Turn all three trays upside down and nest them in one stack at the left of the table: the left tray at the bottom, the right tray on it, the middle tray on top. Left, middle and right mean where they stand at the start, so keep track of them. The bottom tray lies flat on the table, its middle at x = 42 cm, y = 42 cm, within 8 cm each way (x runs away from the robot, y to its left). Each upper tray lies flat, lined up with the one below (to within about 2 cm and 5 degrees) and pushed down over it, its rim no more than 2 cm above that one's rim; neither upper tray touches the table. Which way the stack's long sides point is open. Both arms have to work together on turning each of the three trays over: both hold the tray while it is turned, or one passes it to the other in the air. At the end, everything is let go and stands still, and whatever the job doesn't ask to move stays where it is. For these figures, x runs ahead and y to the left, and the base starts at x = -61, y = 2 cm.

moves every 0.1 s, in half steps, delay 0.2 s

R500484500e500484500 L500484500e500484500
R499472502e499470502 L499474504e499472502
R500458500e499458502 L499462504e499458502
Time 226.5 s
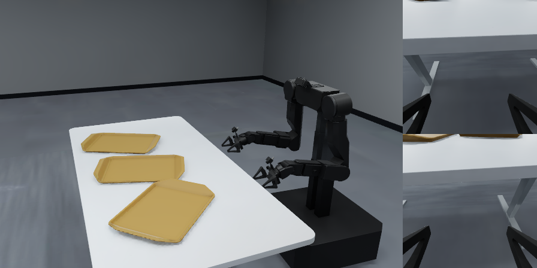C520 R536718776410532472471502596099e649718821 L572720666411536472470501595099e690718693

R499448502e499446502 L499450502e499446502
R500438500e499438502 L499440502e500438500
R500432500e499430502 L500430500e500430500
R500422500e499422502 L500424500e499422502
R498414499e499414502 L500414500e501414503
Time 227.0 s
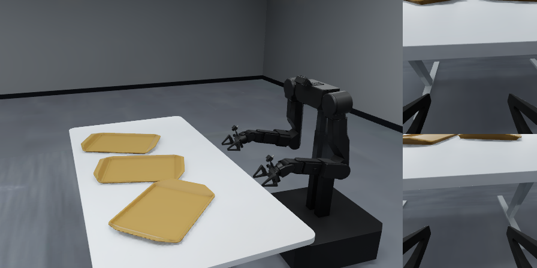C520 R537715776410533472471502596099e649716821 L572718666412537472470501595099e690715693

R496412499e500406500 L498412499e501406503
R494410498e500398500 L496410499e501398503
R494408498e502390501 L494408498e501390503
R494408498e504382501 L492404498e501382503
R496410499e508374501 L492404498e503374503
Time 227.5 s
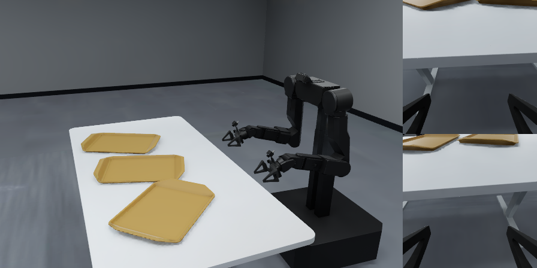C520 R537706776410534473472503596099e648712821 L573710667412539471469500595099e690711692

R497410497e511366499 L494406498e506366506
R497424495e513372500 L494420500e510372509
R495436496e515378500 L494434500e509380511
R497444495e517378499 L496440501e511378512
R497452497e517384499 L496448499e511384512
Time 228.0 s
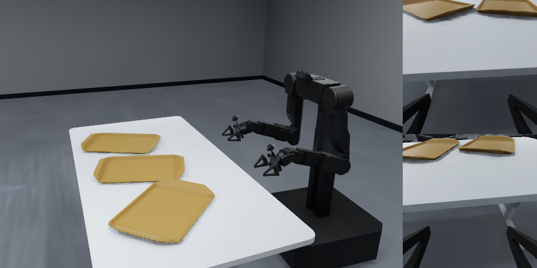C520 R537698776409533473472503596099e647708821 L573702666412537471469500595099e689707692

R499456497e517390499 L498454499e511390512
R498464499e517396499 L498460499e511396512
R498472499e515402499 L500468500e511402512
R500476500e515408499 L500470500e509408511
R500478500e515414500 L500472500e509414511
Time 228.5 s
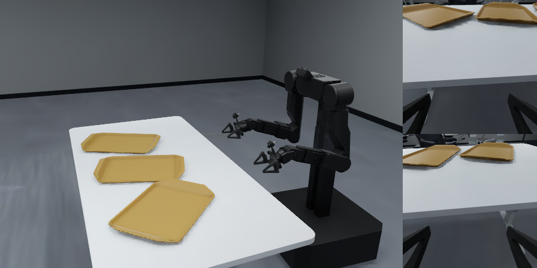C520 R536695776409530472471503596099e647704821 L572698666411535471469500595099e689703692

R502476501e515420500 L502472501e509420511
R504474501e515426500 L504470501e510426509
R504472499e513432500 L504470501e508432509
R500468500e509438499 L502468501e506438508
R500466500e505444497 L500466500e502444507
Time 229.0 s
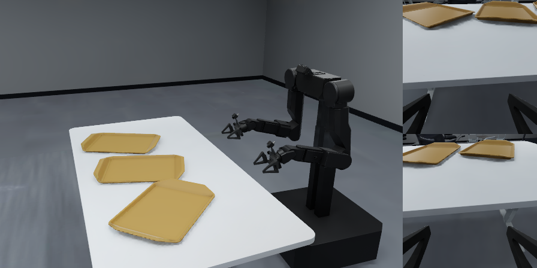C520 R536696776409532472472502596099e648700822 L572699666411536472470501595099e690700692

R500466500e504450499 L499466502e502450507
R502466501e504456499 L499468502e500456506
R500466500e503462499 L499468502e501462504
R500470500e503468499 L500470500e501468503
R500476500e503474499 L500476500e501474503
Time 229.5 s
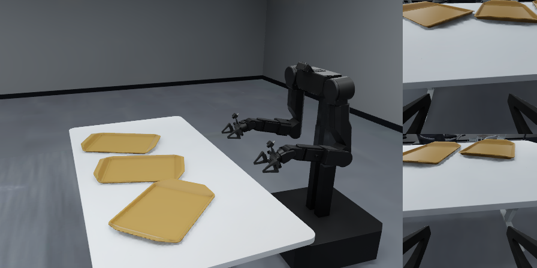C520 R536695776410533472471502596099e648697822 L572698666411537472470501595099e690696692

R500482500e501480498 L500482500e501480503
R500490500 L500488500
R500494500 L499492502
R500496500 L499494502
R500496500 L497494501
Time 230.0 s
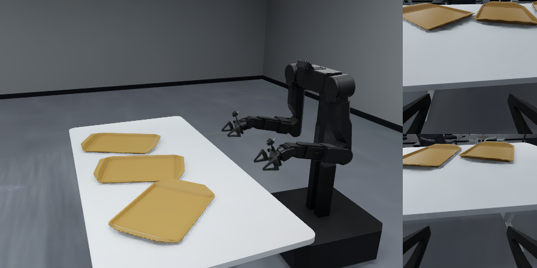C520 R536692776410532472471502596099e648694822 L572695666411537472470501595099e690694692

L497494501
R500496500 L499494502
L499494502
L500496500
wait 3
R501496498
B504502504
R501496498 B509504507
B513506509
R498496499 B517507510
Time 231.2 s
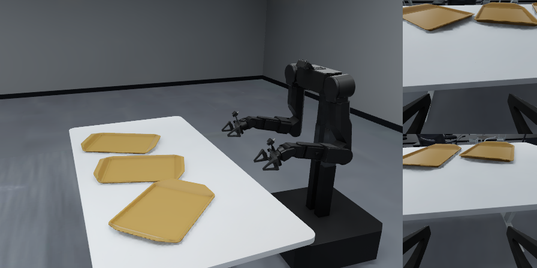C520 R536692776410532472471502596099e647694821 L572695666411536472470501595099e690694692

R498496499 B519508511
R498496499 B519508511
R498496499 B519508511
R498496499 B519509511
R498496499 B519509511
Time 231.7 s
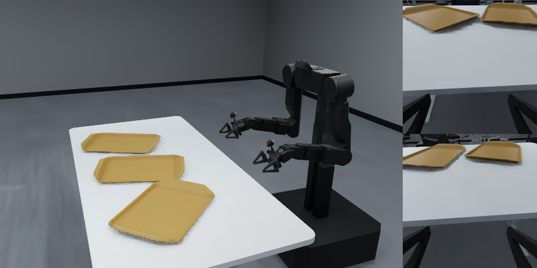C520 R532692768411532469468502595099e642694817 L571695659412536469467501594099e688694689

R498496499 B519509511
R498496499 B519508511
B519508511
B519508511
B519508511
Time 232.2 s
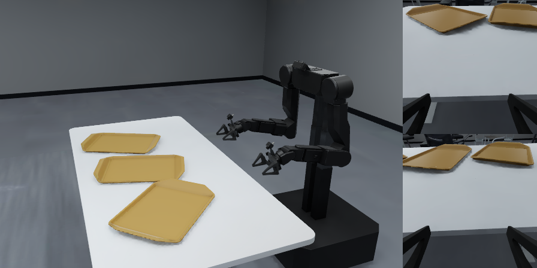C520 R527692760411532467466502594099e636694812 L569695652413536467465501594099e685694685

B519508511
B519508511
B519508510
B519509510
B519509510
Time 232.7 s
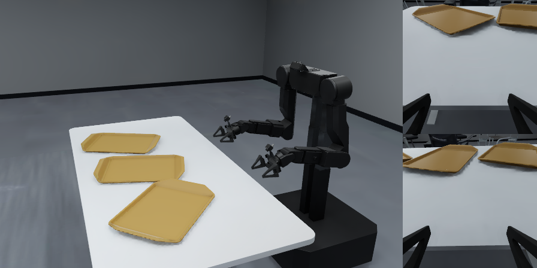C520 R523692752412532465463502593099e631694807 L567695645414536465462501593099e683694681

B519509511
B519508511
B519508511
B519508511
B519508511
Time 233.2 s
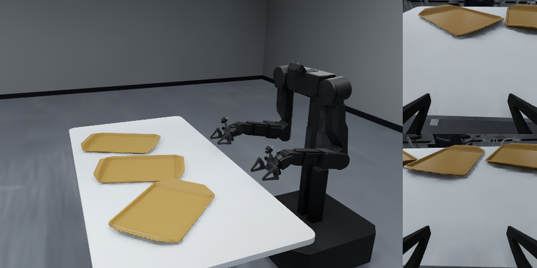C520 R518692742413532462461502592099e624694800 L566695637415536462459501591099e680694677

B519508511
B519508511
B519508511
B519508510
B519509511
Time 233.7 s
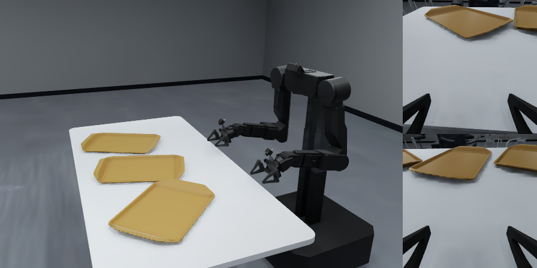C520 R514692734414532460458502591099e618694795 L565695630416536460457501590099e678694673

B519509511
B519509511
B520508511
B520508511
B520508510
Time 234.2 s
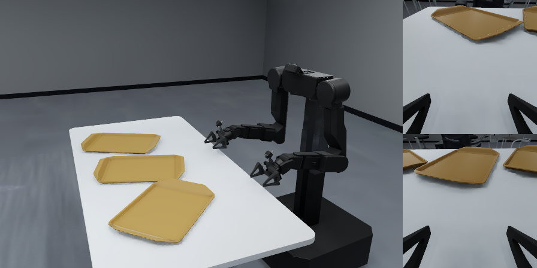C520 R510692725416532457455502590099e613694789 L564695623417536457454501589099e676694668

B519508511
B519508511
B519508511
B519508511
B519508511
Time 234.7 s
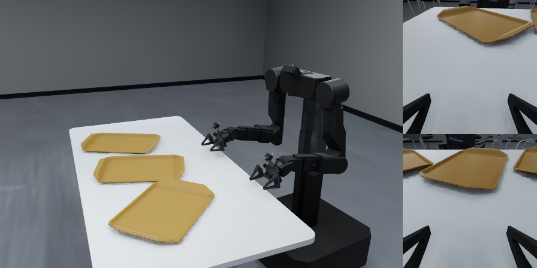C520 R506692716417532455453502588099e607694782 L563695615418536455452501588099e673694664

B519508511
B519508511
B519508511
B519508510
B515506507
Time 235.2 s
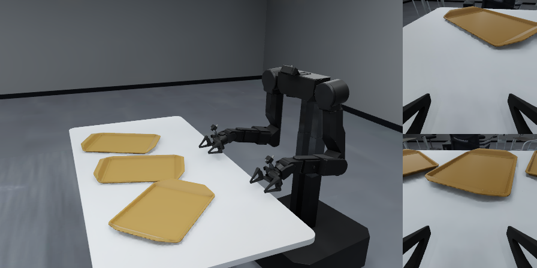C520 R503692707418532452451502587099e602694777 L562695608420536453449501586099e672694660

B510505504
B506503502
hold
hold
hold
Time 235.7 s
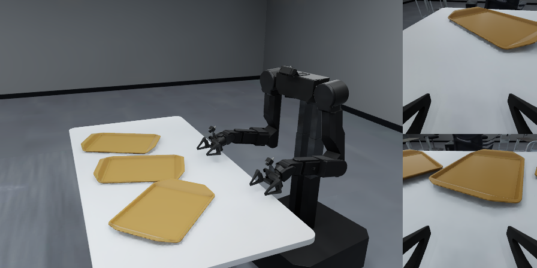C520 R501692702419532451449502586099e599694773 L562695604420536452448501586099e670694657

hold
R500480500502500501460 L497480501500500500461
R501462498502498501460 L497462501500500500461
R496422479507490511464 L487418502500504504475
R492390463514484523485 L476382502499508509495
R489392444522476532500 L458350500498512515500
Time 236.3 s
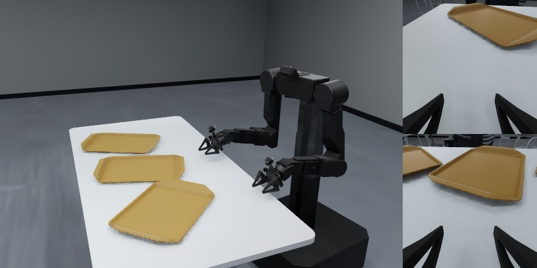C520 R501690701420536452448500586051e595694772 L562693605422541453449500586057e667693655

R491412438528472536500 L454346498499516513500
R494446438533470534500 L447350498499518513500
R493460439534472532500 L443352498498520515500
R491476441533472530500 L437362504501524514500
R489490442534472528500 L435366503502524513500
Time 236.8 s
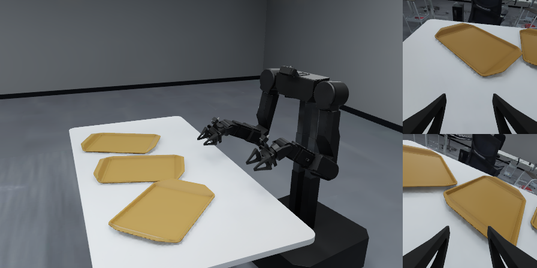C520 R499670686423526442436463568048e578690772 L550662607413537468462491592059e651691643

R488502446536474529500 L432374501502524513500
R487506445536474529500 L425382504503526511500
R488510443537474527500 L423396503506526509500
R485512444538474530500 L419394502506528509500
R484516446536474529500 L416398503509528508500
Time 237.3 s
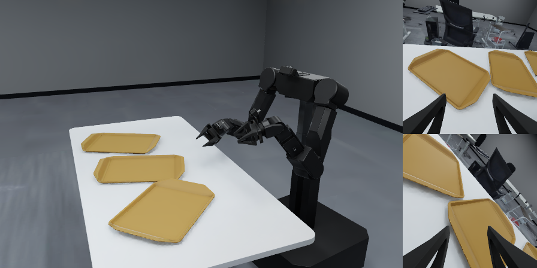C520 R498668671431525432438430536048e559683771 L534632610404526492487483598059e628680628

R484524446537474527500 L412400505509528508500
R480530444537474527500 L411402507509530508500e422408450
R479534443539476528500 L407404514511532509500e426402457
R475544438539476528500 L410412509510530506500
R477554434537476527500 L415418505511528505500
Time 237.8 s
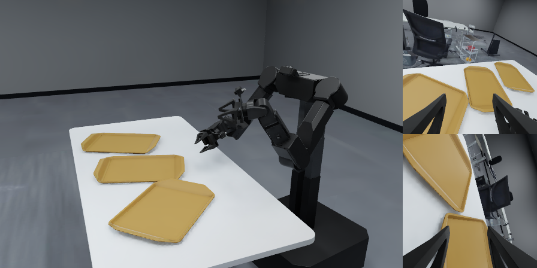C520 R495670655441528424458409499048e543672764 L514605613403515520516476596059e608661616

R471572433537478525500 L422432509510524503500
R474584428533480523500 L429442513508520502500
R476588439525488513500 L447462510507516500500
R480588455517492506500 L460474508507512500500
R479574480512498503500 L474488508505508499500
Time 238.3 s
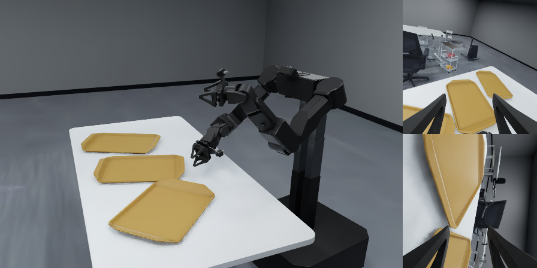C520 R490683637449535421483406470048e533663752 L499588613408508539535472589059e596643611

R481562493510502499500 L485496509
R488532500 L492496509
R495514501 L495494511
L495494511
L495494511
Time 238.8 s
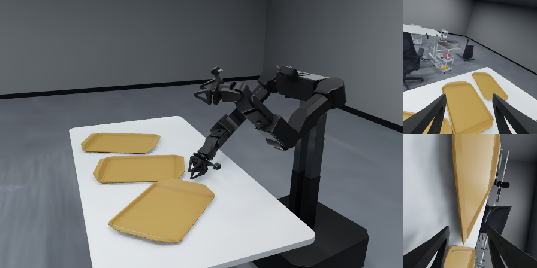C520 R488694634450538422484408465049e532662744 L496587613409507541537470588059e593638611

L495494509
L497494505
hold
hold
hold
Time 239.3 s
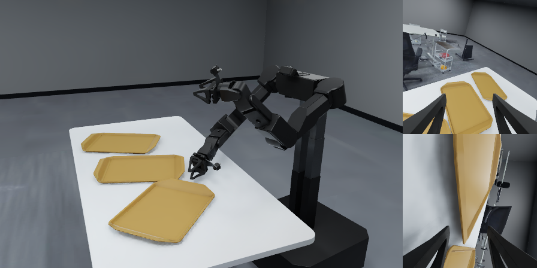C520 R487694634450538423484408465049e532662744 L496586614409507542538470587059e593638611

hold
R496500491
R492500483
R486504466
R483506455
R481514451
R479518454
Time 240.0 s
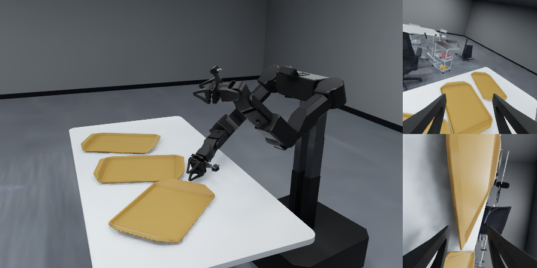C520 R485694628450537422485407465049e532660738 L496586614410507542538470587059e593638611

R480518464
R481514470
R485510479
R488508486
R495504492502500501460
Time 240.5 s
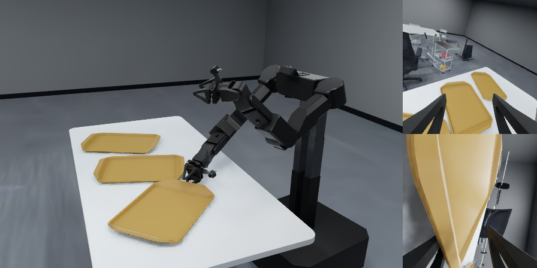C520 R481697619450538422485408465049e533656725 L496586614410507542538470587059e593638611

R499502497502500501460
R502496497500500500464
R504490493497500501484
R502484492496500500492
R505484491496500500492
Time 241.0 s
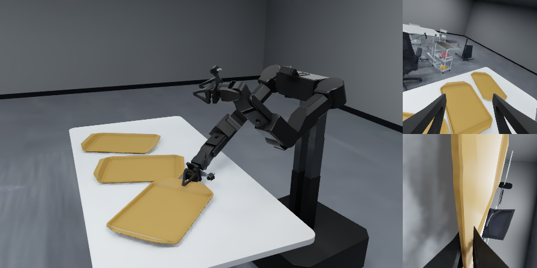C520 R480700619450540423484409463008e533655723 L496586614410507542538470587059e593638611

R505486491497498501492
R504472493
R504456493
R499418497491500504492
R495388501487500506492
R483354516476502513492
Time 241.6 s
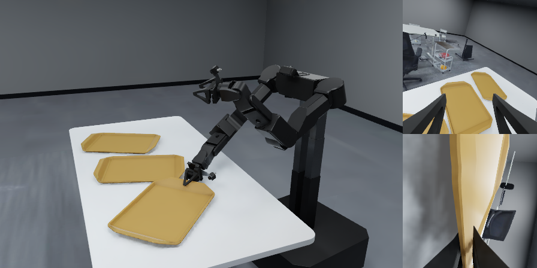C520 R482697618450542424484410461008e532655725 L496586614410507542538470587059e593638611

R483332520468504518492
R480326532455504524492
R487340541448504527492
R488376554449508525492
R484400561454510526492
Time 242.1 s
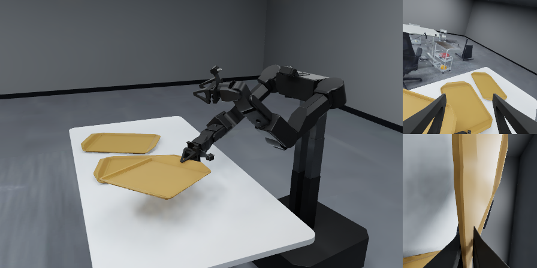C520 R478665624442512419497401487008e529656736 L496586614409507542538470587059e593638611

R480416563454510526492
R478418564453510527492
R472426565452512525492
R466444568456514522492
R464462567457516521492
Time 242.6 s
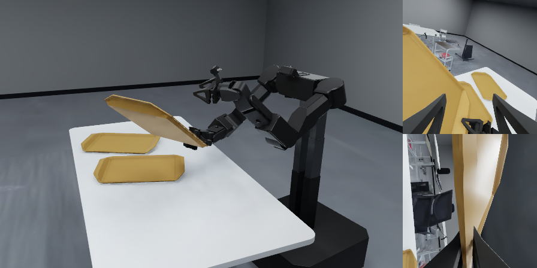C520 R475643638440464429522407528008e532662742 L496586614409507542538470587059e593638611

R469470558459514522492
R471476548465512519492
R469478542470512515492
R469474535478510510492
R472470527481508507492
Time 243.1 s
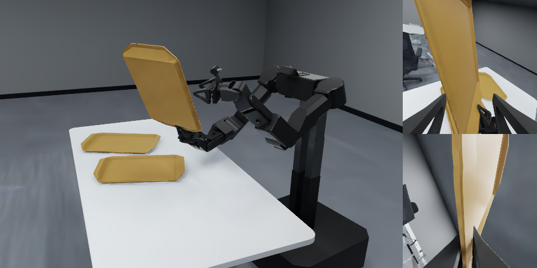C520 R471635652445431453543429555008e535664737 L496586614410507542538470587059e593638611

R479480515492504505492
R484488507
R490492505
R492488505
R492488505
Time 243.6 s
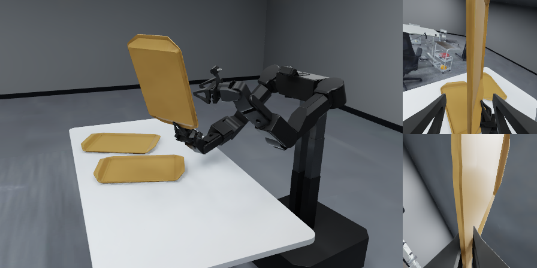C520 R469633654446426459546434559008e535662733 L496586614410507542538470587059e593638611

R491488506
R491488506
R494488506
R496492502
R499494502
R499496502
R498498503
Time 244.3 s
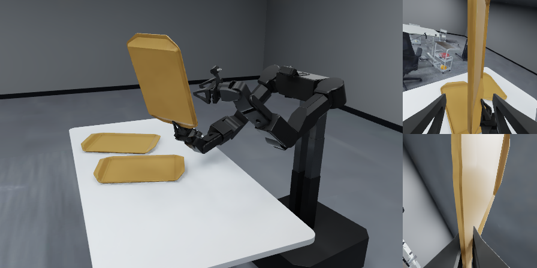C520 R468632655446426460547434559008e535661733 L496586614410507542538470587059e592637611

hold
L469502516497498501500
L438504537
L423508549
L428510545
L440512524
L450514516
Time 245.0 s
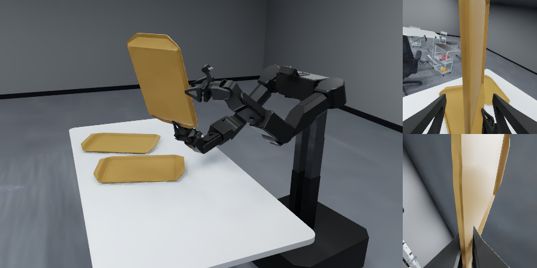C520 R468632654446426460546434559008e535661733 L484586622409506541538472588059e587632615

L464512513
L472508511
L485506505498500499460
L493504500498500499460
L498504499498498499460
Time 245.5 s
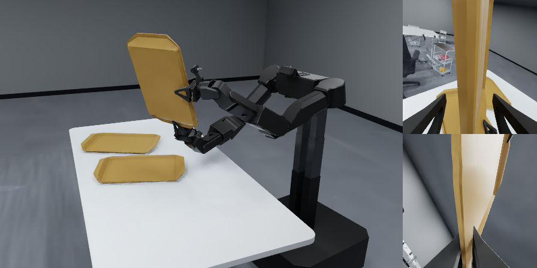C520 R468632654446426460546434559008e535661733 L476587625409506542538471588046e583627617

L499502497498498499474
L500500500498498499490e504494493
L498500499498498499490e505494491
R504496498 L500502496498500499490
R503498495 L502504492
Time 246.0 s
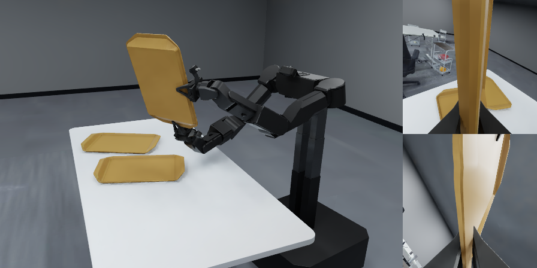C520 R467632655446426461546435560008e534661733 L475588626409507542538471588011e583626617

R505496496 L502500492
R502498497500500500540 L502502492
R504498498500500500540 L502502492
R503498499500500500539 L502500492500498500492
R501504498501500498518 L501494494501498503492
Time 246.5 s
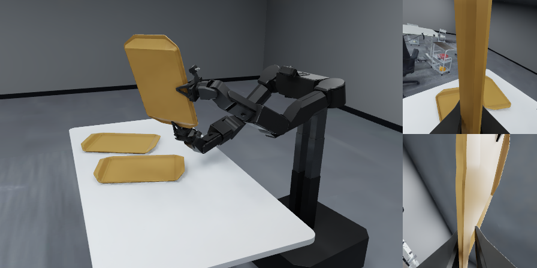C520 R468631655446426461547435559026e534661733 L475589626410508542538471588009e583626617

R500512500501500498505 L502488497501500503492
R500512500 L503486499
R497512501 L501486498
R500512500 L501488498
R507522504502500497495 L503488499
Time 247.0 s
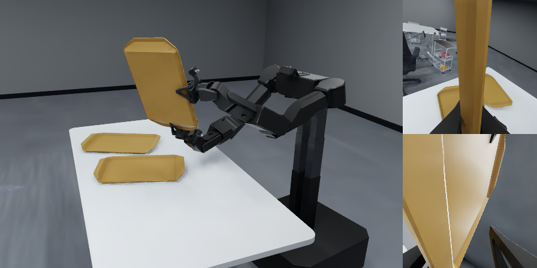C520 R468630655447425461547436560054e535662733 L475590625410509542537471588009e584626616

R512534507502500497495 L503488499
R525558525503502495500 L502488501
R534568540504502493500 L502488501
R529566579508506484500 L501488503
R515558613515514476500 L501488503
R507536641513516475500 L506504494491498504492
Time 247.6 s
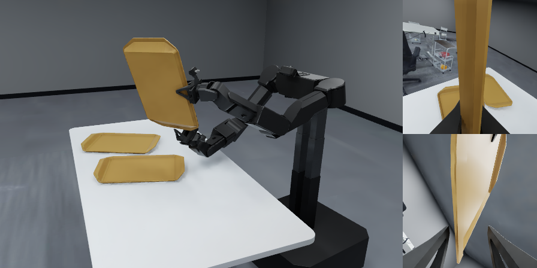C520 R472644660439432460542429556049e540668743 L475590625409509541537471588009e584626616

R499518643512516472500 L511522486481496505492
R491504637512518470500 L522554469465492504492e536520464
R486504637514518469500 L526584457458490503492e551534456
R483508635516518465500 L530606451448488501492
R479514635516520465500 L530608455448490501492
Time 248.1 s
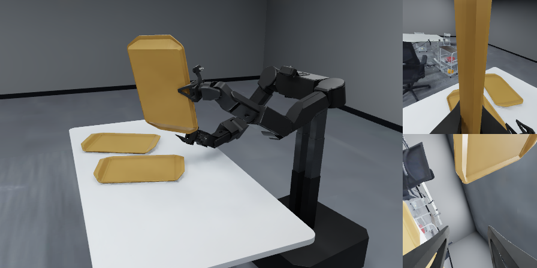C520 R468657694415462465525410536049e547673776 L479593620407511536535493593009e589628611

R475514630516520465500 L531596460447490503492
R470520627519520465500 L531582465446492507492
R465522626520520468500 L531582468446492507492
R462530627518520467500 L531590468446490504492
R457540624519520465500 L531594468449490504492
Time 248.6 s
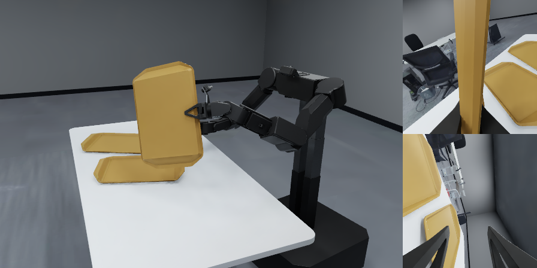C520 R459667726402501479495402518049e550664799 L485613608403518519524540588009e602635601

R453548623521520466500 L532592470449492504492
R444562618519520469500 L532590470447492505492
R438572617518522471500 L532592470447492505492
R442570587514518478500 L533600469449490504492
R447560564508514486500 L533606469449490504492
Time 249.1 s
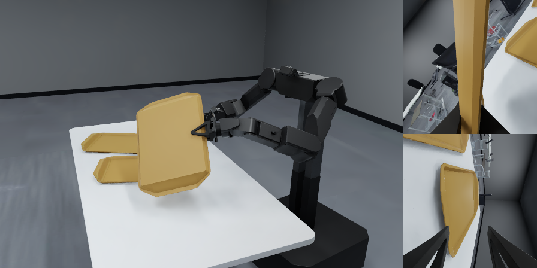C520 R449683752406533495467406506049e549656808 L492632597401515501512578561009e615641596

R464554536505508491500 L534612467449492504492
R479556515504504493500 L534618467450490502492
R493538500503502495500 L535630463454488502492e531548514
R496516502 L534644455458488500492
R496498502 L530642462470490496492
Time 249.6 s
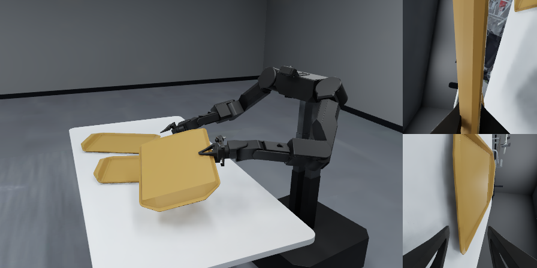C520 R441694760408539502461408505049e546656805 L499651588401502488500598517009e624648595

R495496504 L522632471480492495492
R495496504 L511594490488494497492
R495496504 L499572506
R496496502 L495546520
L496530521
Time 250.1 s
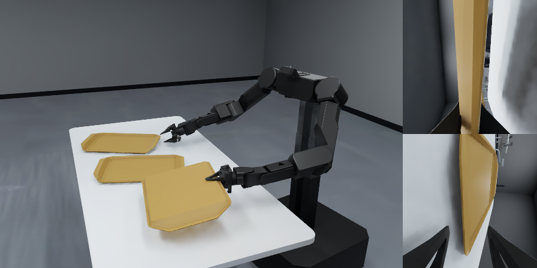C520 R441694759408539502461408505049e546656804 L505673578402500482500600500009e626654598

L498522518
L500520516
L500522516
L500520516
L498520515
L497512512
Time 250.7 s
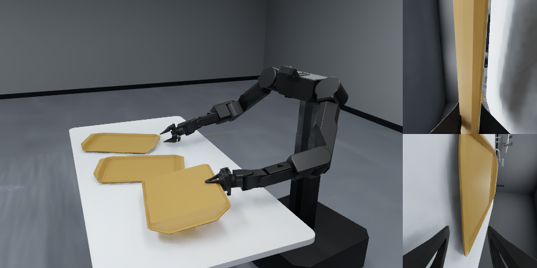C520 R441694760408539503461408504049e546656804 L505676579402500482500600500009e625655599

L498502503
L500496500
hold
hold
hold
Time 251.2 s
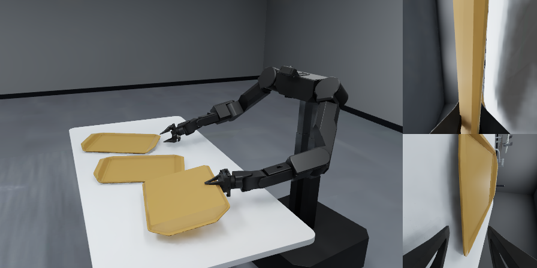C520 R441694760408539503461408504049e545656803 L504677581402501482501600500009e625656600

R492500502 L497514501500502496492
R483502501 L493530503501506491492
R466504505 L492540502501504491492
R455508505 L491536499
R450516505 L493518496
R451520508 L497514498
R459522510 L498504499
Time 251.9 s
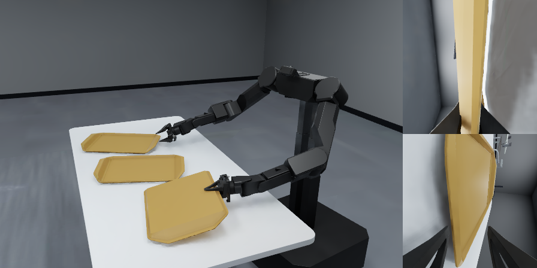C520 R433694761407538502462408503049e541655800 L504685581401505484505600500009e623657602

R464518509
R475514506 L497510501502500489540
R483512501 L497522501505500477540
R494506499498498499460 L498520503505498473534
R499504497498498499460 L497506501503498476514
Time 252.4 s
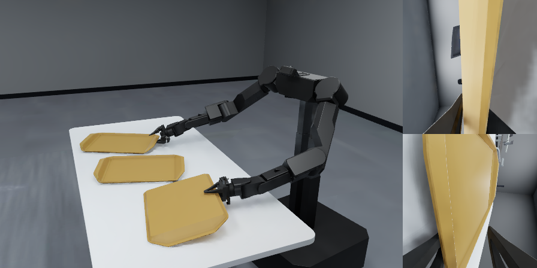C520 R424697762408539503462408504049e535654792 L504690581402511484511599502026e622657602

R500498496500500500464 L501506494503500476500
R499496497499500502485 L506514487504498474500
R499492495499500502491 L522512487504498479500
R498488496498500503491 L537506492502498482500
R499490495499498502491 L548506494500500484500
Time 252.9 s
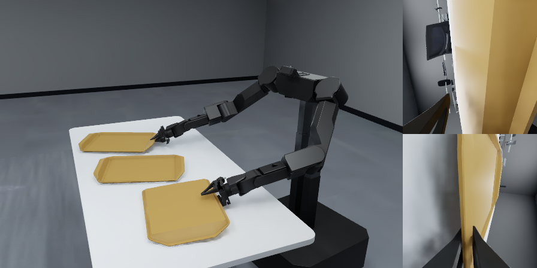C520 R424699762408540503460408503009e535654791 L503697583408535484535594508050e621654600

R499490495 L552512499502500482500
R500476493 L565518505503500488500
R501458491 L577514512501502494500
R504424482496496507491 L589518512
R505394480494494513491 L587510511
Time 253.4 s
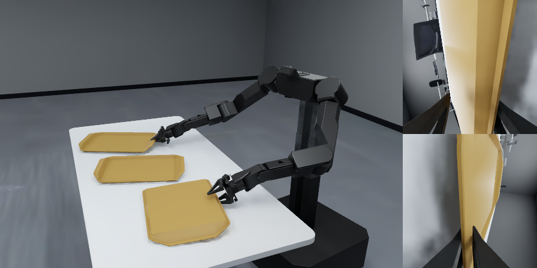C520 R425699761409542503458409502009e535653792 L513696584411543483542590508050e630652596

R511366460491488523491 L586460513504502498510
R517348438487484529491 L592424518508502498510
R533354412484478535491 L566380519513502501507
R542368397483474536491 L541368525522502499500
R551388390483472536491 L511362532529504502500
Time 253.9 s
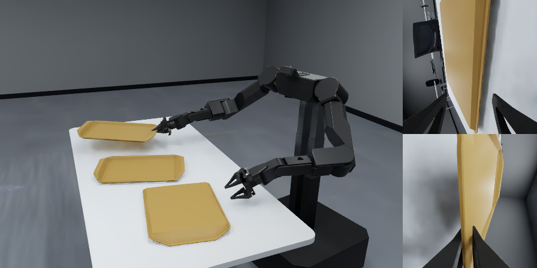C520 R428679753405531496469405504009e537652798 L530688587412546485544589514059e646650591

R552396391483474539491 L495344527534502506500
R558406383479472541491 L490348513537498504500e483476490
R560416375479468541491 L488358516543498503500e470482496
R565432371480468540491 L475368522549498504500
R565438375481470538491 L466382529550500503500
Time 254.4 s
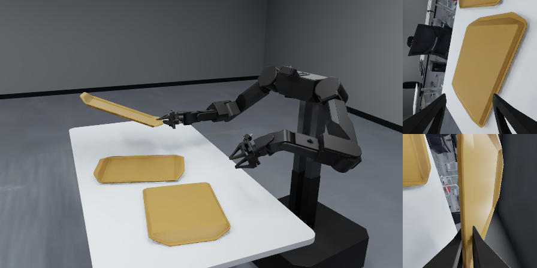C520 R440654725405493471503401515009e540657795 L533652595412548502544577546059e648642586

R565440375480470540491 L466398517551498501500
R561436378479468541491 L467404515551498501500
R550436380480470540491 L465410519552498499500
R544444386481476538491 L463412522552498499500
R543452388481476538491 L462414524552500499500
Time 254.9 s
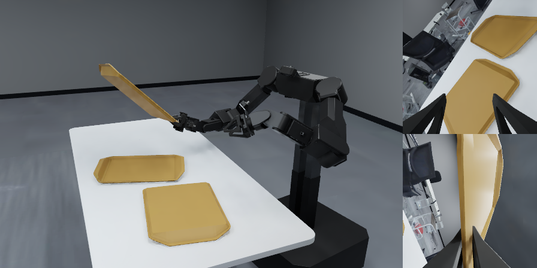C520 R456642698423459452528410533009e540665781 L526626603411541522542552575059e637639587

R546458383481474535491 L461416525552500499500
R537466394487480529491 L456416527552500499500
R530472406490484524491 L455416531553500502500
R518480432492488516492 L450416535553500502500e424498536
R508486449494492510492 L450416540551502501500
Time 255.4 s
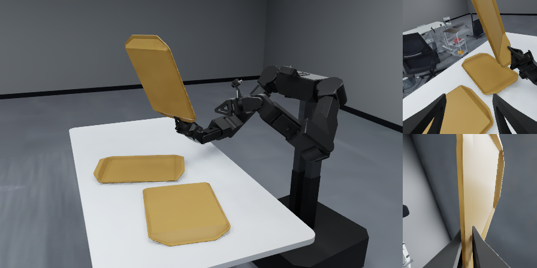C520 R471631669457428446547431555009e536667756 L515602611410524537540506592059e620636591

R499490476497496505492 L443424543546504502500
R492492490 L444434541538502503500
R490492501 L452462529526502500500
R493488500 L460482523513504501500
R494486501 L475496506507500500500
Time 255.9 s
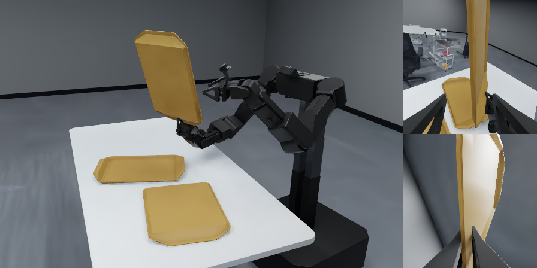C520 R473631662463425446548434558009e535665746 L504586619410510543539475589059e606634598

R494486501 L488504500
R497486498 L497504501
R498490499 L497504501
R498494499 L497504501
L498504499
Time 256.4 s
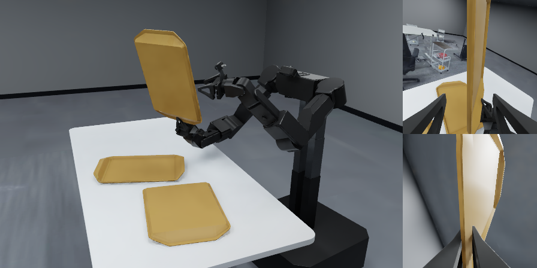C520 R473629662463424446548435558009e535665746 L500584621410507543540471587059e601633601

hold
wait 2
L468502518
L436502536499502502500
L422502551
L428500548
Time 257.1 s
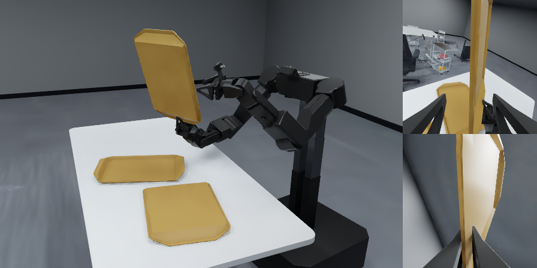C520 R473629662463424446548435559009e534665746 L495585622410505543540471587059e599632603

L444500526
L451504519498498499500
L465502516
L473500517
L488496509498500499460
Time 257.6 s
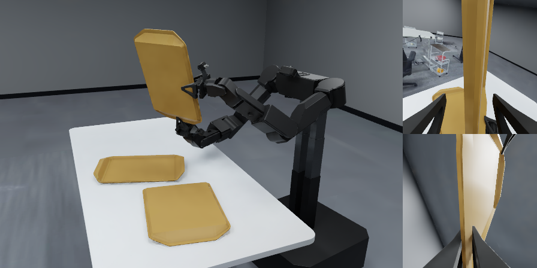C520 R473629662463424446548435559009e535665746 L482585630410505544541472587059e590626608

L495494504498500499460
L498494503499500502460
L498494503499500502474
R501496503 L499496502498500499491
R502496501 L498496499498498499491
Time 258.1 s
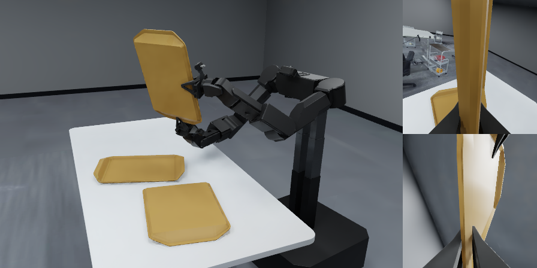C520 R472630662462425446548434558009e535665746 L480585632411505545542472586010e589625610

R502496501 L498494499500498500491
R502496501 L499496497
R502496501 L500496500
R502496501500500500540 L501496498
R502496501500500500540 L501496498
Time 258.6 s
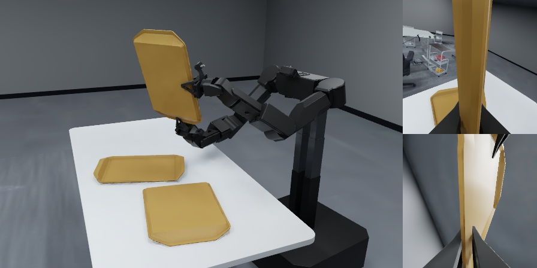C520 R472630662462425446548434559009e534665746 L480585632411505544541472587010e588625610

R502496501500500500538 L503494499
R500502500501500498517 L504490500
R498512499504500498505 L506488499
R498514499 L504488500
R500514500 L503490499
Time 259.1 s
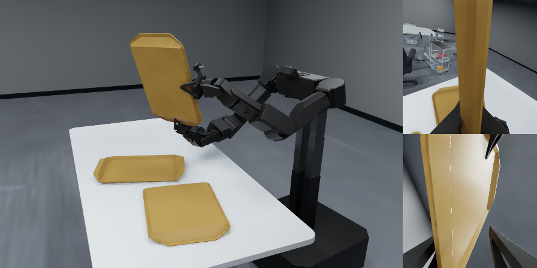C520 R473627662463423448548436560053e534665745 L479587632410508543540472587009e588625610

R500510500 L504490500
R504522505501500498496 L503492499
R510534511 L503494499
R519560523503502495500 L502494501
R529576532505506491500 L502494501
R542582542514514478500 L502494501
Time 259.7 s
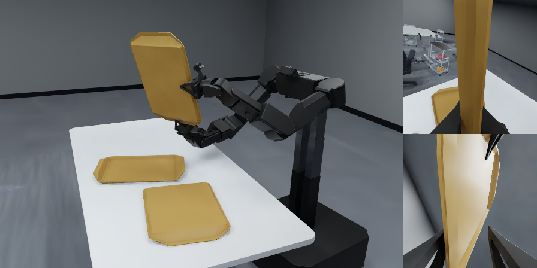C520 R475632664462424448548435560050e538668749 L479586632410507544540471587009e588625610

R546574547518520467500 L502494501
R556542546516520466500 L505508491492498502492
R550522533515520464500 L509522482483496501492
R546504524514520466500 L515550464468492502492
R538506523514522466500 L517576454461488502492
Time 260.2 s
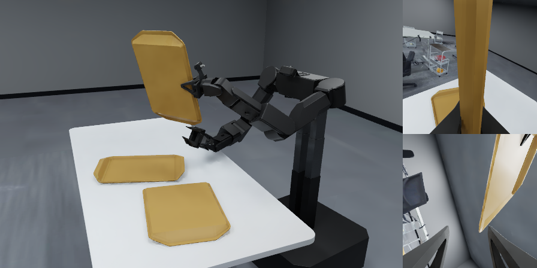C520 R482654673431452446532413537050e550678764 L480585632410506543541477588009e590625608

R533512523515522464500 L521590447456486503492
R526524518517522461500 L523592446451486503492
R521526515514522462500 L525586452451488503492
R519528511514524462500 L524576456450488505492
R517542506515524460500 L522576460450488505492
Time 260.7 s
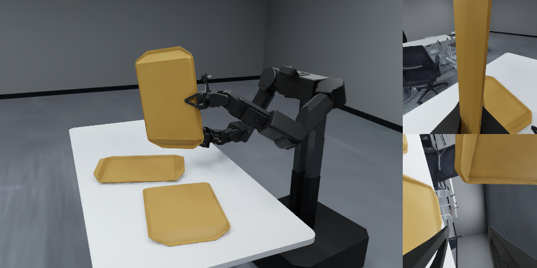C520 R486663679409490460505401513050e557682769 L485603619405515529531516594009e600630601

R514548504515522460500 L522580460451488503492e545528480
R500562504515524460500 L523580458451488503492e545530483
R490572501514524462500 L523578458455488505492
R479580492512518470500 L525576459452486506492
R472586492509512477500 L524578456452486506492
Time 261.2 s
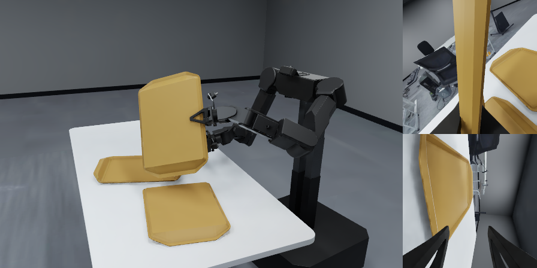C520 R489679682406529483471404500050e561685761 L490620609402517511519558579009e610635596

R473576498508508486500 L525584459452488506492
R478560498505506491500 L525588459453488504492
R487530494 L526592457453486504492
R493510493 L525594455451486503492
R495498492 L526602453451486503492
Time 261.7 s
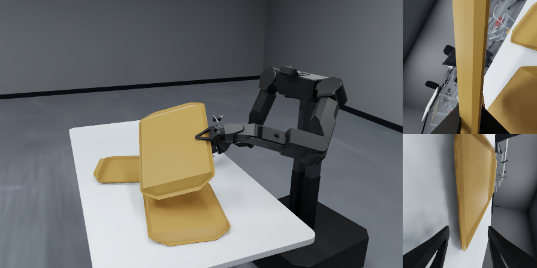C520 R485694681409539490461408498050e562686756 L496637598401510493505588548009e620640593

R495498492 L528612447453486504492
R497500493 L528626439458484500492
R497500493 L528636435462482498492
R496498495 L522622445472484497492
R498498496 L515606460482488496492
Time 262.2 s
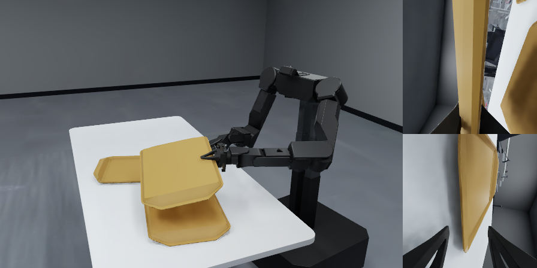C520 R484694681409540490460408498050e561686755 L502659588401496484495600508009e624647595

L502576489489494498492
L494556506
L493534507
L496520502
L499512502
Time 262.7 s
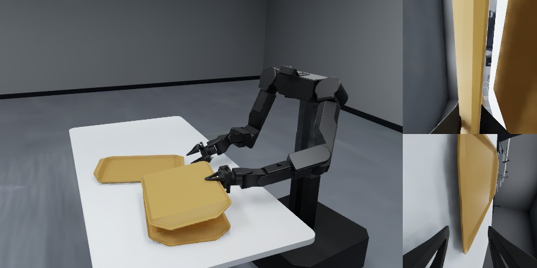C520 R484694680409540490460408498050e561686754 L504673582402495479495600500009e624652598

L500510504
L500510504
L500508504
L498510503
L499508506
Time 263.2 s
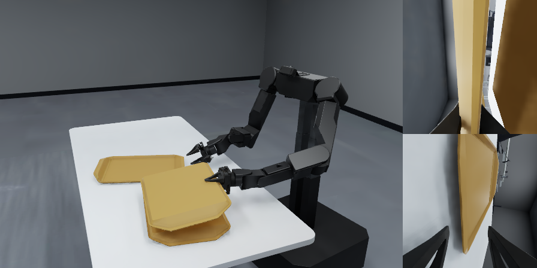C520 R484694680409540490460408498050e561686754 L504674582402495478495600499009e624653598

L497502505
hold
L500496500
L500496500
L500496500
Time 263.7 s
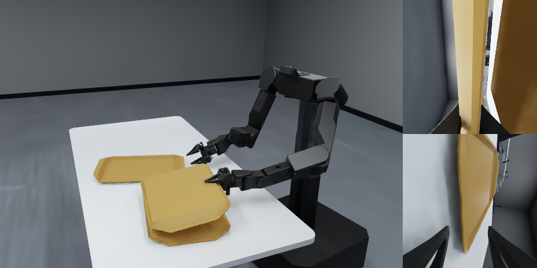C520 R484694680409540490460408498050e561686754 L504676583402496478496600499009e623653599

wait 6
R491500499 L498512499499504497492
R482502498 L498528499500508496492
R466504498499498502500 L498540496500504496492
R452506499 L499540495502500497492
R444512503 L501534494
R441514508 L502528497
R447514514 L502516497
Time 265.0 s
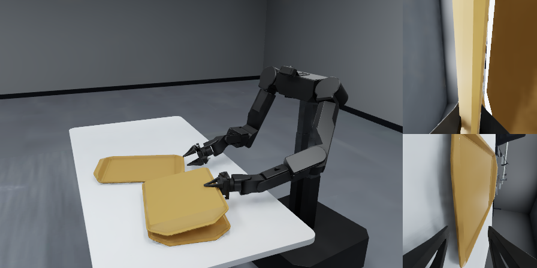C520 R478695677409539487461408499050e558684752 L504681583402497483497600499009e621654600

R453516516 L501508498
R465512516 L504512500503498488532
R472508516 L511520502505498477532
R482502515502502501460 L515512507506500475526
R489500514502502501460 L520506494504498474507
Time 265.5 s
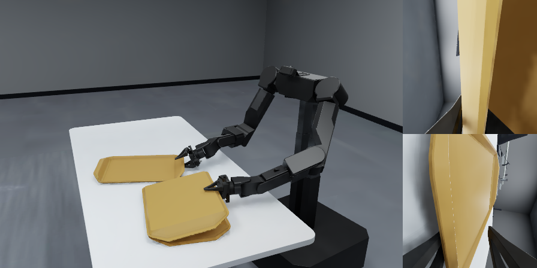C520 R469698676409539487461408498050e552681750 L503687584402506481506600501033e621654600

R490492513501502503464 L518504490503498476500
R491488511499502502484 L516500493505500477500
R492486509498502503489 L524502496503500480500
R492484509498500503490 L534498495501500487500
R492484509498502503490 L540502496503500488500
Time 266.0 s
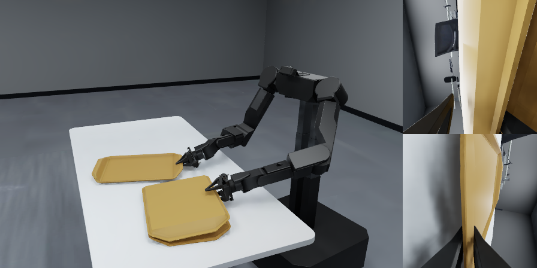C520 R468700677409541488459409497011e552680750 L507691585406527480527596506040e625651596

R494484506 L544508497501500487500
R499470497 L548514501501500491500
R501456494 L552516504
R501422491494496506490 L558528505503500495500
R496394491493494512490 L560530506501500494500
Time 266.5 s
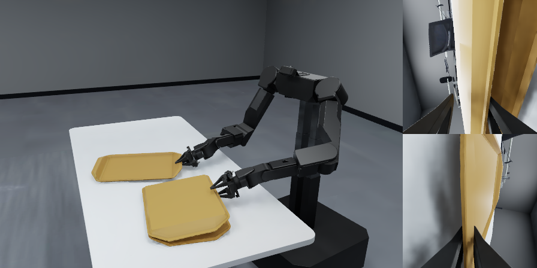C520 R468699679410541490459409496011e551680751 L514689586407531480531595506040e632648592

R494356482486490522490 L575482508506500494520
R493332473481486531490 L591436516508502495520
R500328465475478541490 L577392516515504498512
R507338462475474545490 L550378521525504497500e565456474
R517370461478472548490 L518364528531504500500e534464483
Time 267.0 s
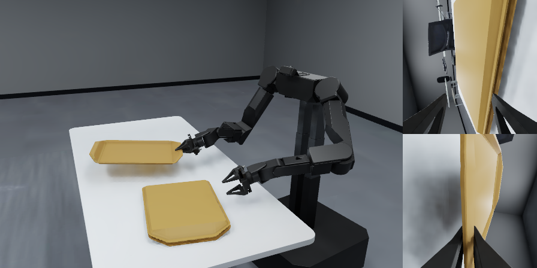C520 R467677677406529481470405500011e549678754 L527683589408535482533594512058e644645588

R518394459477472545490 L500346526538502507500
R519412462479472541490 L495350516540502504500
R515424467481474542490 L495360509544502501500
R510436469481476542490 L489372507544502501500
R503452469483478539490 L483382508547500501500
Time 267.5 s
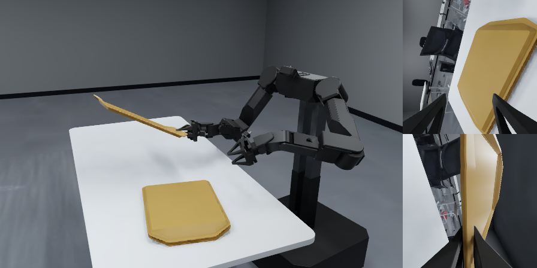C520 R471647669413480456511403523011e544675758 L530648597408540500535581548059e649636584

R501458468484478537490 L476398509550500498500
R502458466484478537490 L469406512552502499500
R501458463482478536490 L469412509552500499500
R503462457482476536490 L470414507553500497500
R501472456484480530490 L469416512553502497500
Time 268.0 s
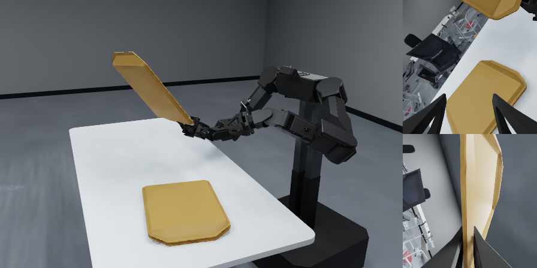C520 R473633664439441447539419545011e541672754 L525621603408535520536551578059e640630583

R496480460486484522490 L467416512552500499500e441500515
R493490470492488514490 L463418517552502499500e436502520
R492496474496492510491 L459416524554504500500
R493502481 L456416522552502499500
R496504483 L455414524552502499500
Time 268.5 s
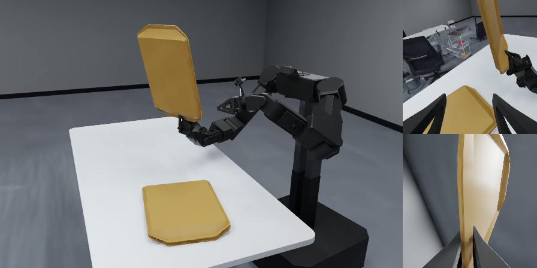C520 R475626659463423448549436559009e536667744 L517599609409523535538508592059e627629586

R501500484 L450430528545504499500
R504496486 L446438530539504501500
R504496486 L452462520528502501500
R504496486 L460482515514502499500
R503496488 L477498503508500498500
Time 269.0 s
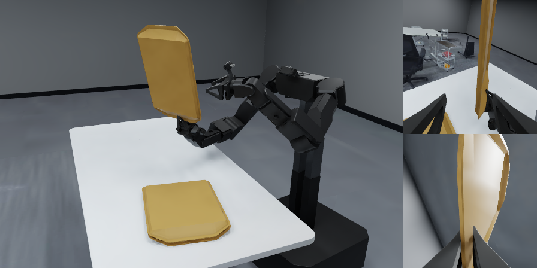C520 R474627658463424447549435559009e536666742 L506582616410508542539476589059e612627592

R500494493 L488502497
R499496497 L495504497
L497504498
L497504498
L497504498
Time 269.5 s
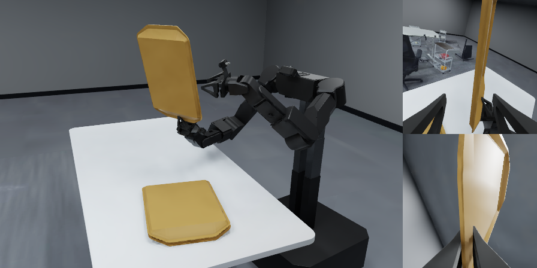C520 R475627657462424447548435559009e536665741 L504581617410507542539472588059e609626594

L497504498
hold
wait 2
L470496526495502504500
L439492554491504506500
L420494568491504504500
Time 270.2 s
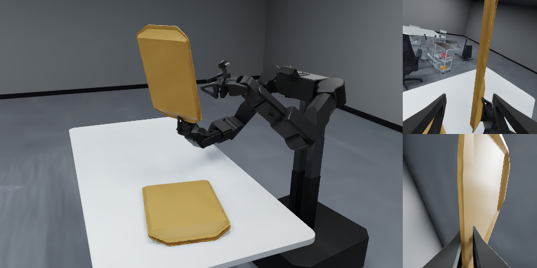C520 R475627657462424447548435559009e536665741 L503581616409506542539472588059e607625594

L423494560493502503500
L436500536
L445506520
L459504513
L469502509
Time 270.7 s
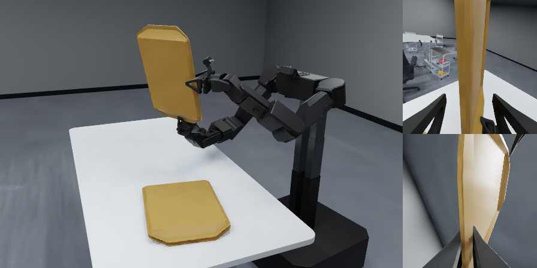C520 R475627657462424447548435559009e536665741 L487580630410504544542478588059e595620602

L483500504496498500460
L493498500496498500460
L499498497497500501460
L499496497497500501475
L499496497498498499491
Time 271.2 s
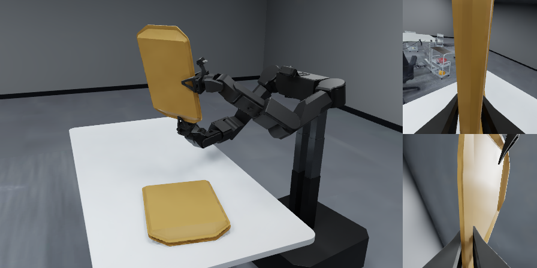C520 R475627657462424447548435560009e536665741 L482581632411504545543478588010e592618605

L499496494498498499491
L499496497498498499491
L499496497
L500496496
R499498502500500500540 L500496496
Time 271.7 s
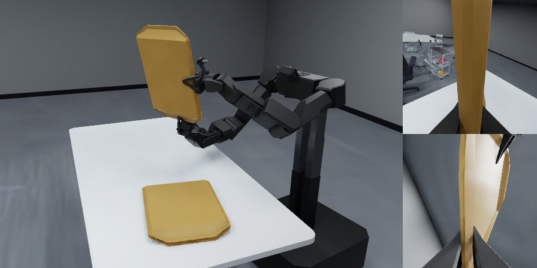C520 R475627657462424448548436560009e536665741 L482581632411505544543478588010e591618605

R499498502500500500540 L500496496
R499498502500500500538 L502496497
R500500500500500500517 L504488500
R500504500500500500505 L505484503
R498506499 L505486503
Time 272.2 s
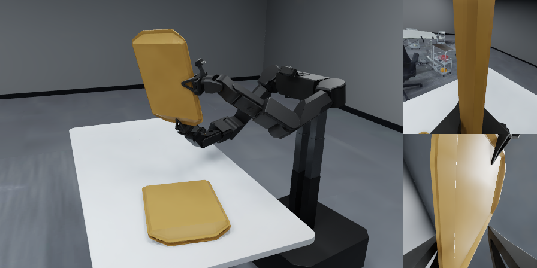C520 R475625657463423448548436560053e535665741 L480583631410508543540478589009e591617605

R498508499 L505486503
R499506497 L505488503
R502520504501500498496 L504490505
R507532511 L503492502
R519558523503502495500 L502494501
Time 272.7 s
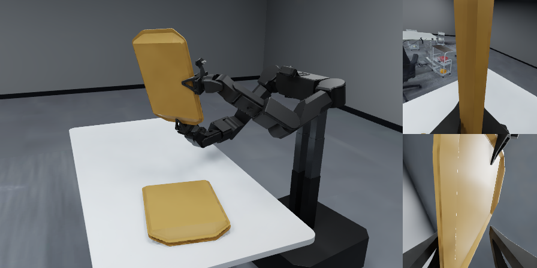C520 R475625657464422448549437561053e536666741 L481582631410507543541478589009e591617605

R529582537504502493500
R554588561514504485500
R565574582523508479500
R576536605525508478500 L505510489492498502492
R569514597531508472500 L510526480483496504492
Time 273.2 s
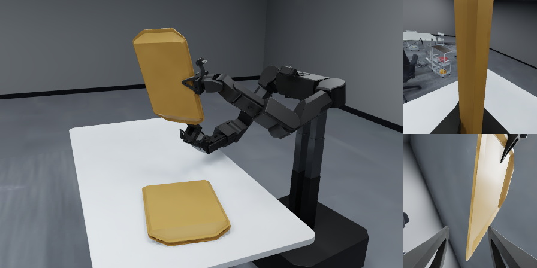C520 R482644666452433443542426551050e544673755 L481582631410506543541478589009e592617604

R562482590527508475500 L515558460467488503492
R555474586527508475500 L519588446458486503492
R543476571522506479500 L521608443452486501492
R540482557518504483500 L521612443450484502492e551540470
R525486539513504487500 L523604446450484502492e549540474
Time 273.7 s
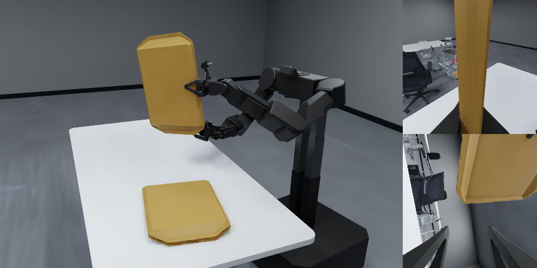C520 R491652687430471435521404521050e554674788 L485591624407510535536509593009e598620599

R522486530510502492500 L525592455453486504492
R512488519 L526590457449486507492
R510488511 L527592456450486505492
R509494505 L525600455451486503492
R506496506 L525600455449486504492
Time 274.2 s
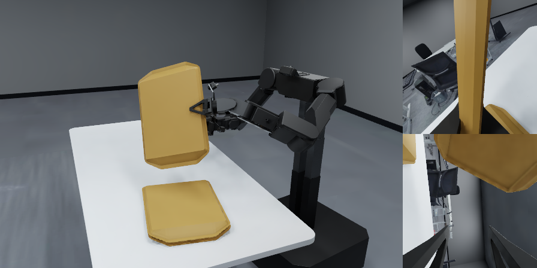C520 R494652693426482435514402512050e555670797 L490611611402515515520553582009e610627593

R506496506 L524600456450484505492
R504496505 L527602456451484503492
R501496503 L527610456451486503492
L528612454451486503492
L528620449451484503492
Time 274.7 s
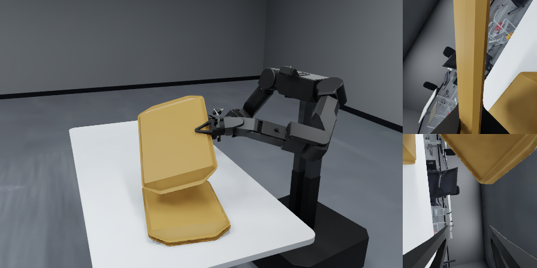C520 R495652693427482435513402512050e555670798 L495629601400510497507584554009e619632590

L529628445451482503492
L529640438455482501492e516556519
L529652433459480498492e510560525
L523638444473482498492
L512624465480488495492
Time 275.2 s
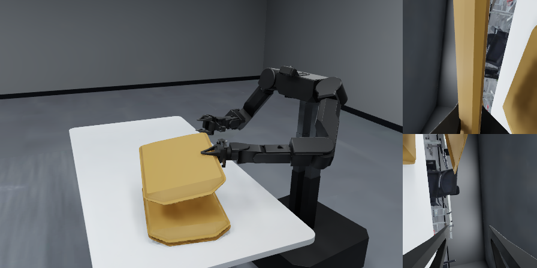C520 R495652693426482435513402512050e555670798 L502654588402494484493599508009e624642592

L501586494488494497492
L496566502
L500542504
L501530503
L501520506
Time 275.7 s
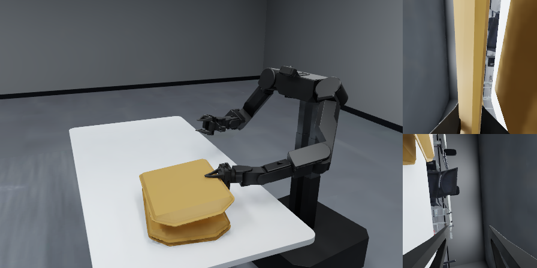C520 R495652693427482435513402513050e555670797 L504671583402494479494600500009e624649596

L501518506
L501518506
L500518507
L500518507
L500512507
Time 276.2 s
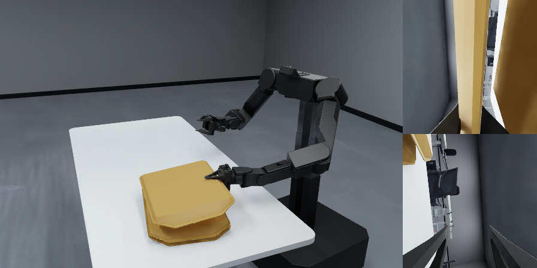C520 R495652693427482435513402513050e555670797 L504672582403494478494600499009e623649596

hold
hold
L498496499
L498496499
L498494499
L500494500
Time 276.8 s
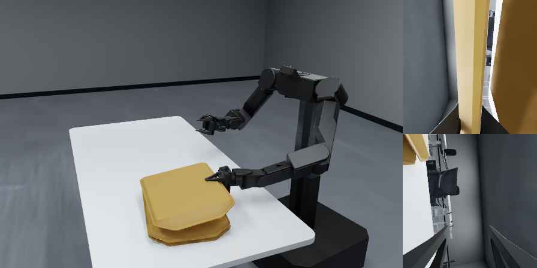C520 R495652693427482435513402513050e555670797 L505674583403495478495600499009e623650597

L499494502
L499494502
L499494502
L499494502
L495510504500510500492
L490526508500518496492
L491538499503510495492
L496538488502502497492
L500524484
L502524485
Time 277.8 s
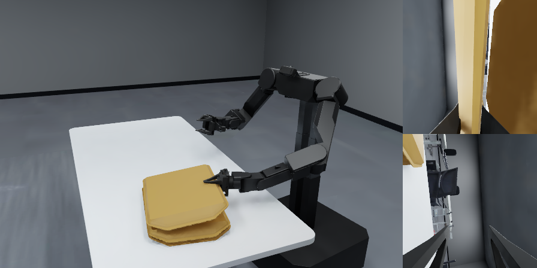C520 R495652693427482435513402513050e555670797 L503679586401496489496600499009e621651599

L504514490
L502510497
L508514498506496487532
L513520501506494475532
L518510504504496474526
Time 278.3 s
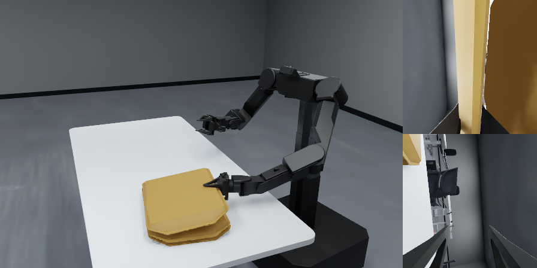C520 R495652693427482435513402513050e555670797 L503683584401501486501600500014e620651599

L523506493504494474507
L523506493505494473500
L521506496503494472500
L529504499503498480500
L535502500503500488500
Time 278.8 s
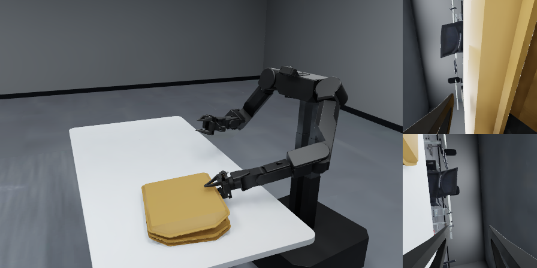C520 R495652693427482435513402513050e555670797 L506688586405525481525597506040e624648595

L546512498502500485500
L549518497502500485500
L552518499502500489500
L555522503501500494500
L560530506501500494500
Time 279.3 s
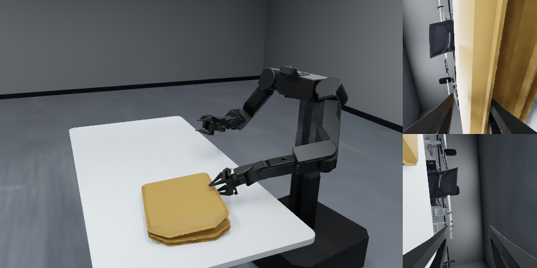C520 R495652693427482435513402513050e555670797 L512686587407532481531595506040e630644591

L562540505502498492500
L581510510501498494530
L600482512501500494530
L610462516502502492519
L601450515501500494500e601466477
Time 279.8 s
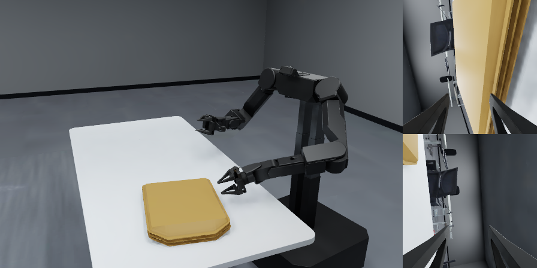C520 R495652693427482435513402513050e555670797 L522685590407532480531595506059e639643589

L581444521e582470484
L568454523504504498500
L554472514503502495500
L545486504501500494500
L529504502502500492500
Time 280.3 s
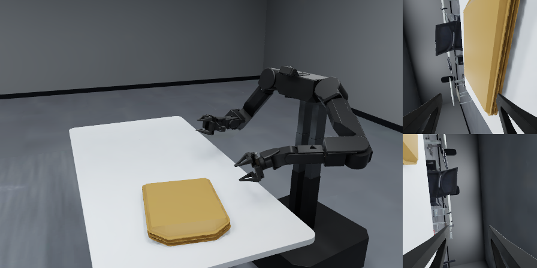C520 R495652693426482435513402513050e555670798 L540668593407531481531595506069e657636584

L521514496502498492500
L517518492500498493500
L517518492501498494500
L517518492501498494500
L517518492500498493500
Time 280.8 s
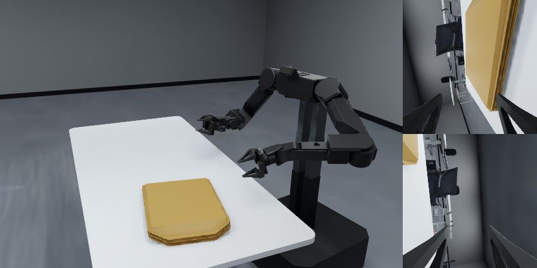C520 R495652693426482435513402513050e555670798 L541666594407532482531595507069e660634583

L515518495501498494500
L510512499
L506508501
hold
hold
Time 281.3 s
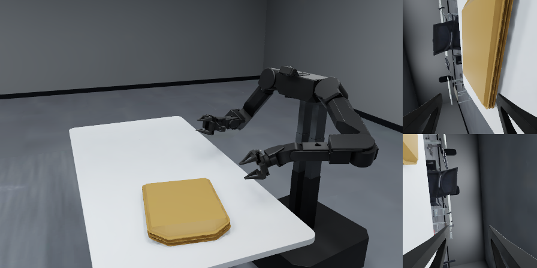C520 R495652693426482435513402513050e555670798 L543668593408534481533594507069e660633583

hold
hold
hold
hold
hold
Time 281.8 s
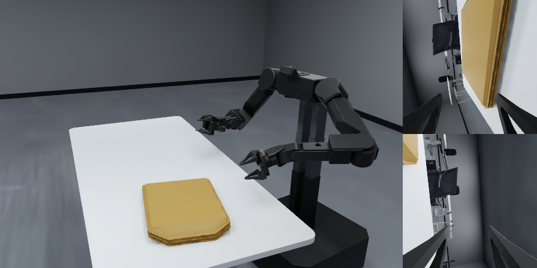C520 R495652693426482435513402513050e555670798 L544669593408534481534594508069e661633583

hold
hold
hold
hold
hold
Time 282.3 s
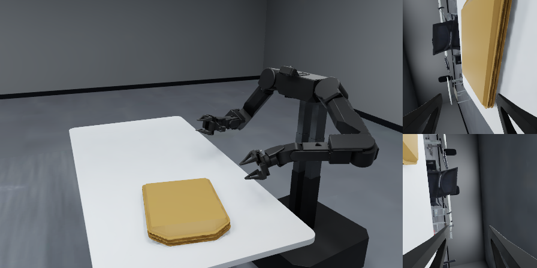C520 R495652693426482435513402513050e555670798 L544669593408535481534594508069e661633583

hold
hold
hold
hold
hold
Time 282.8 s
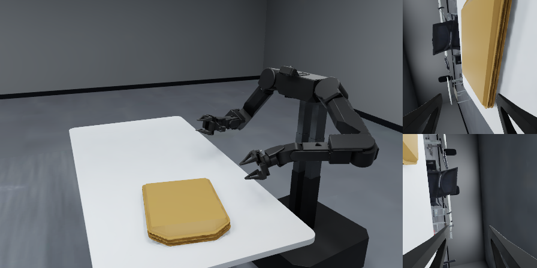C520 R495652693426482435513402513050e555670798 L544669593408535481534594508069e661633583

done
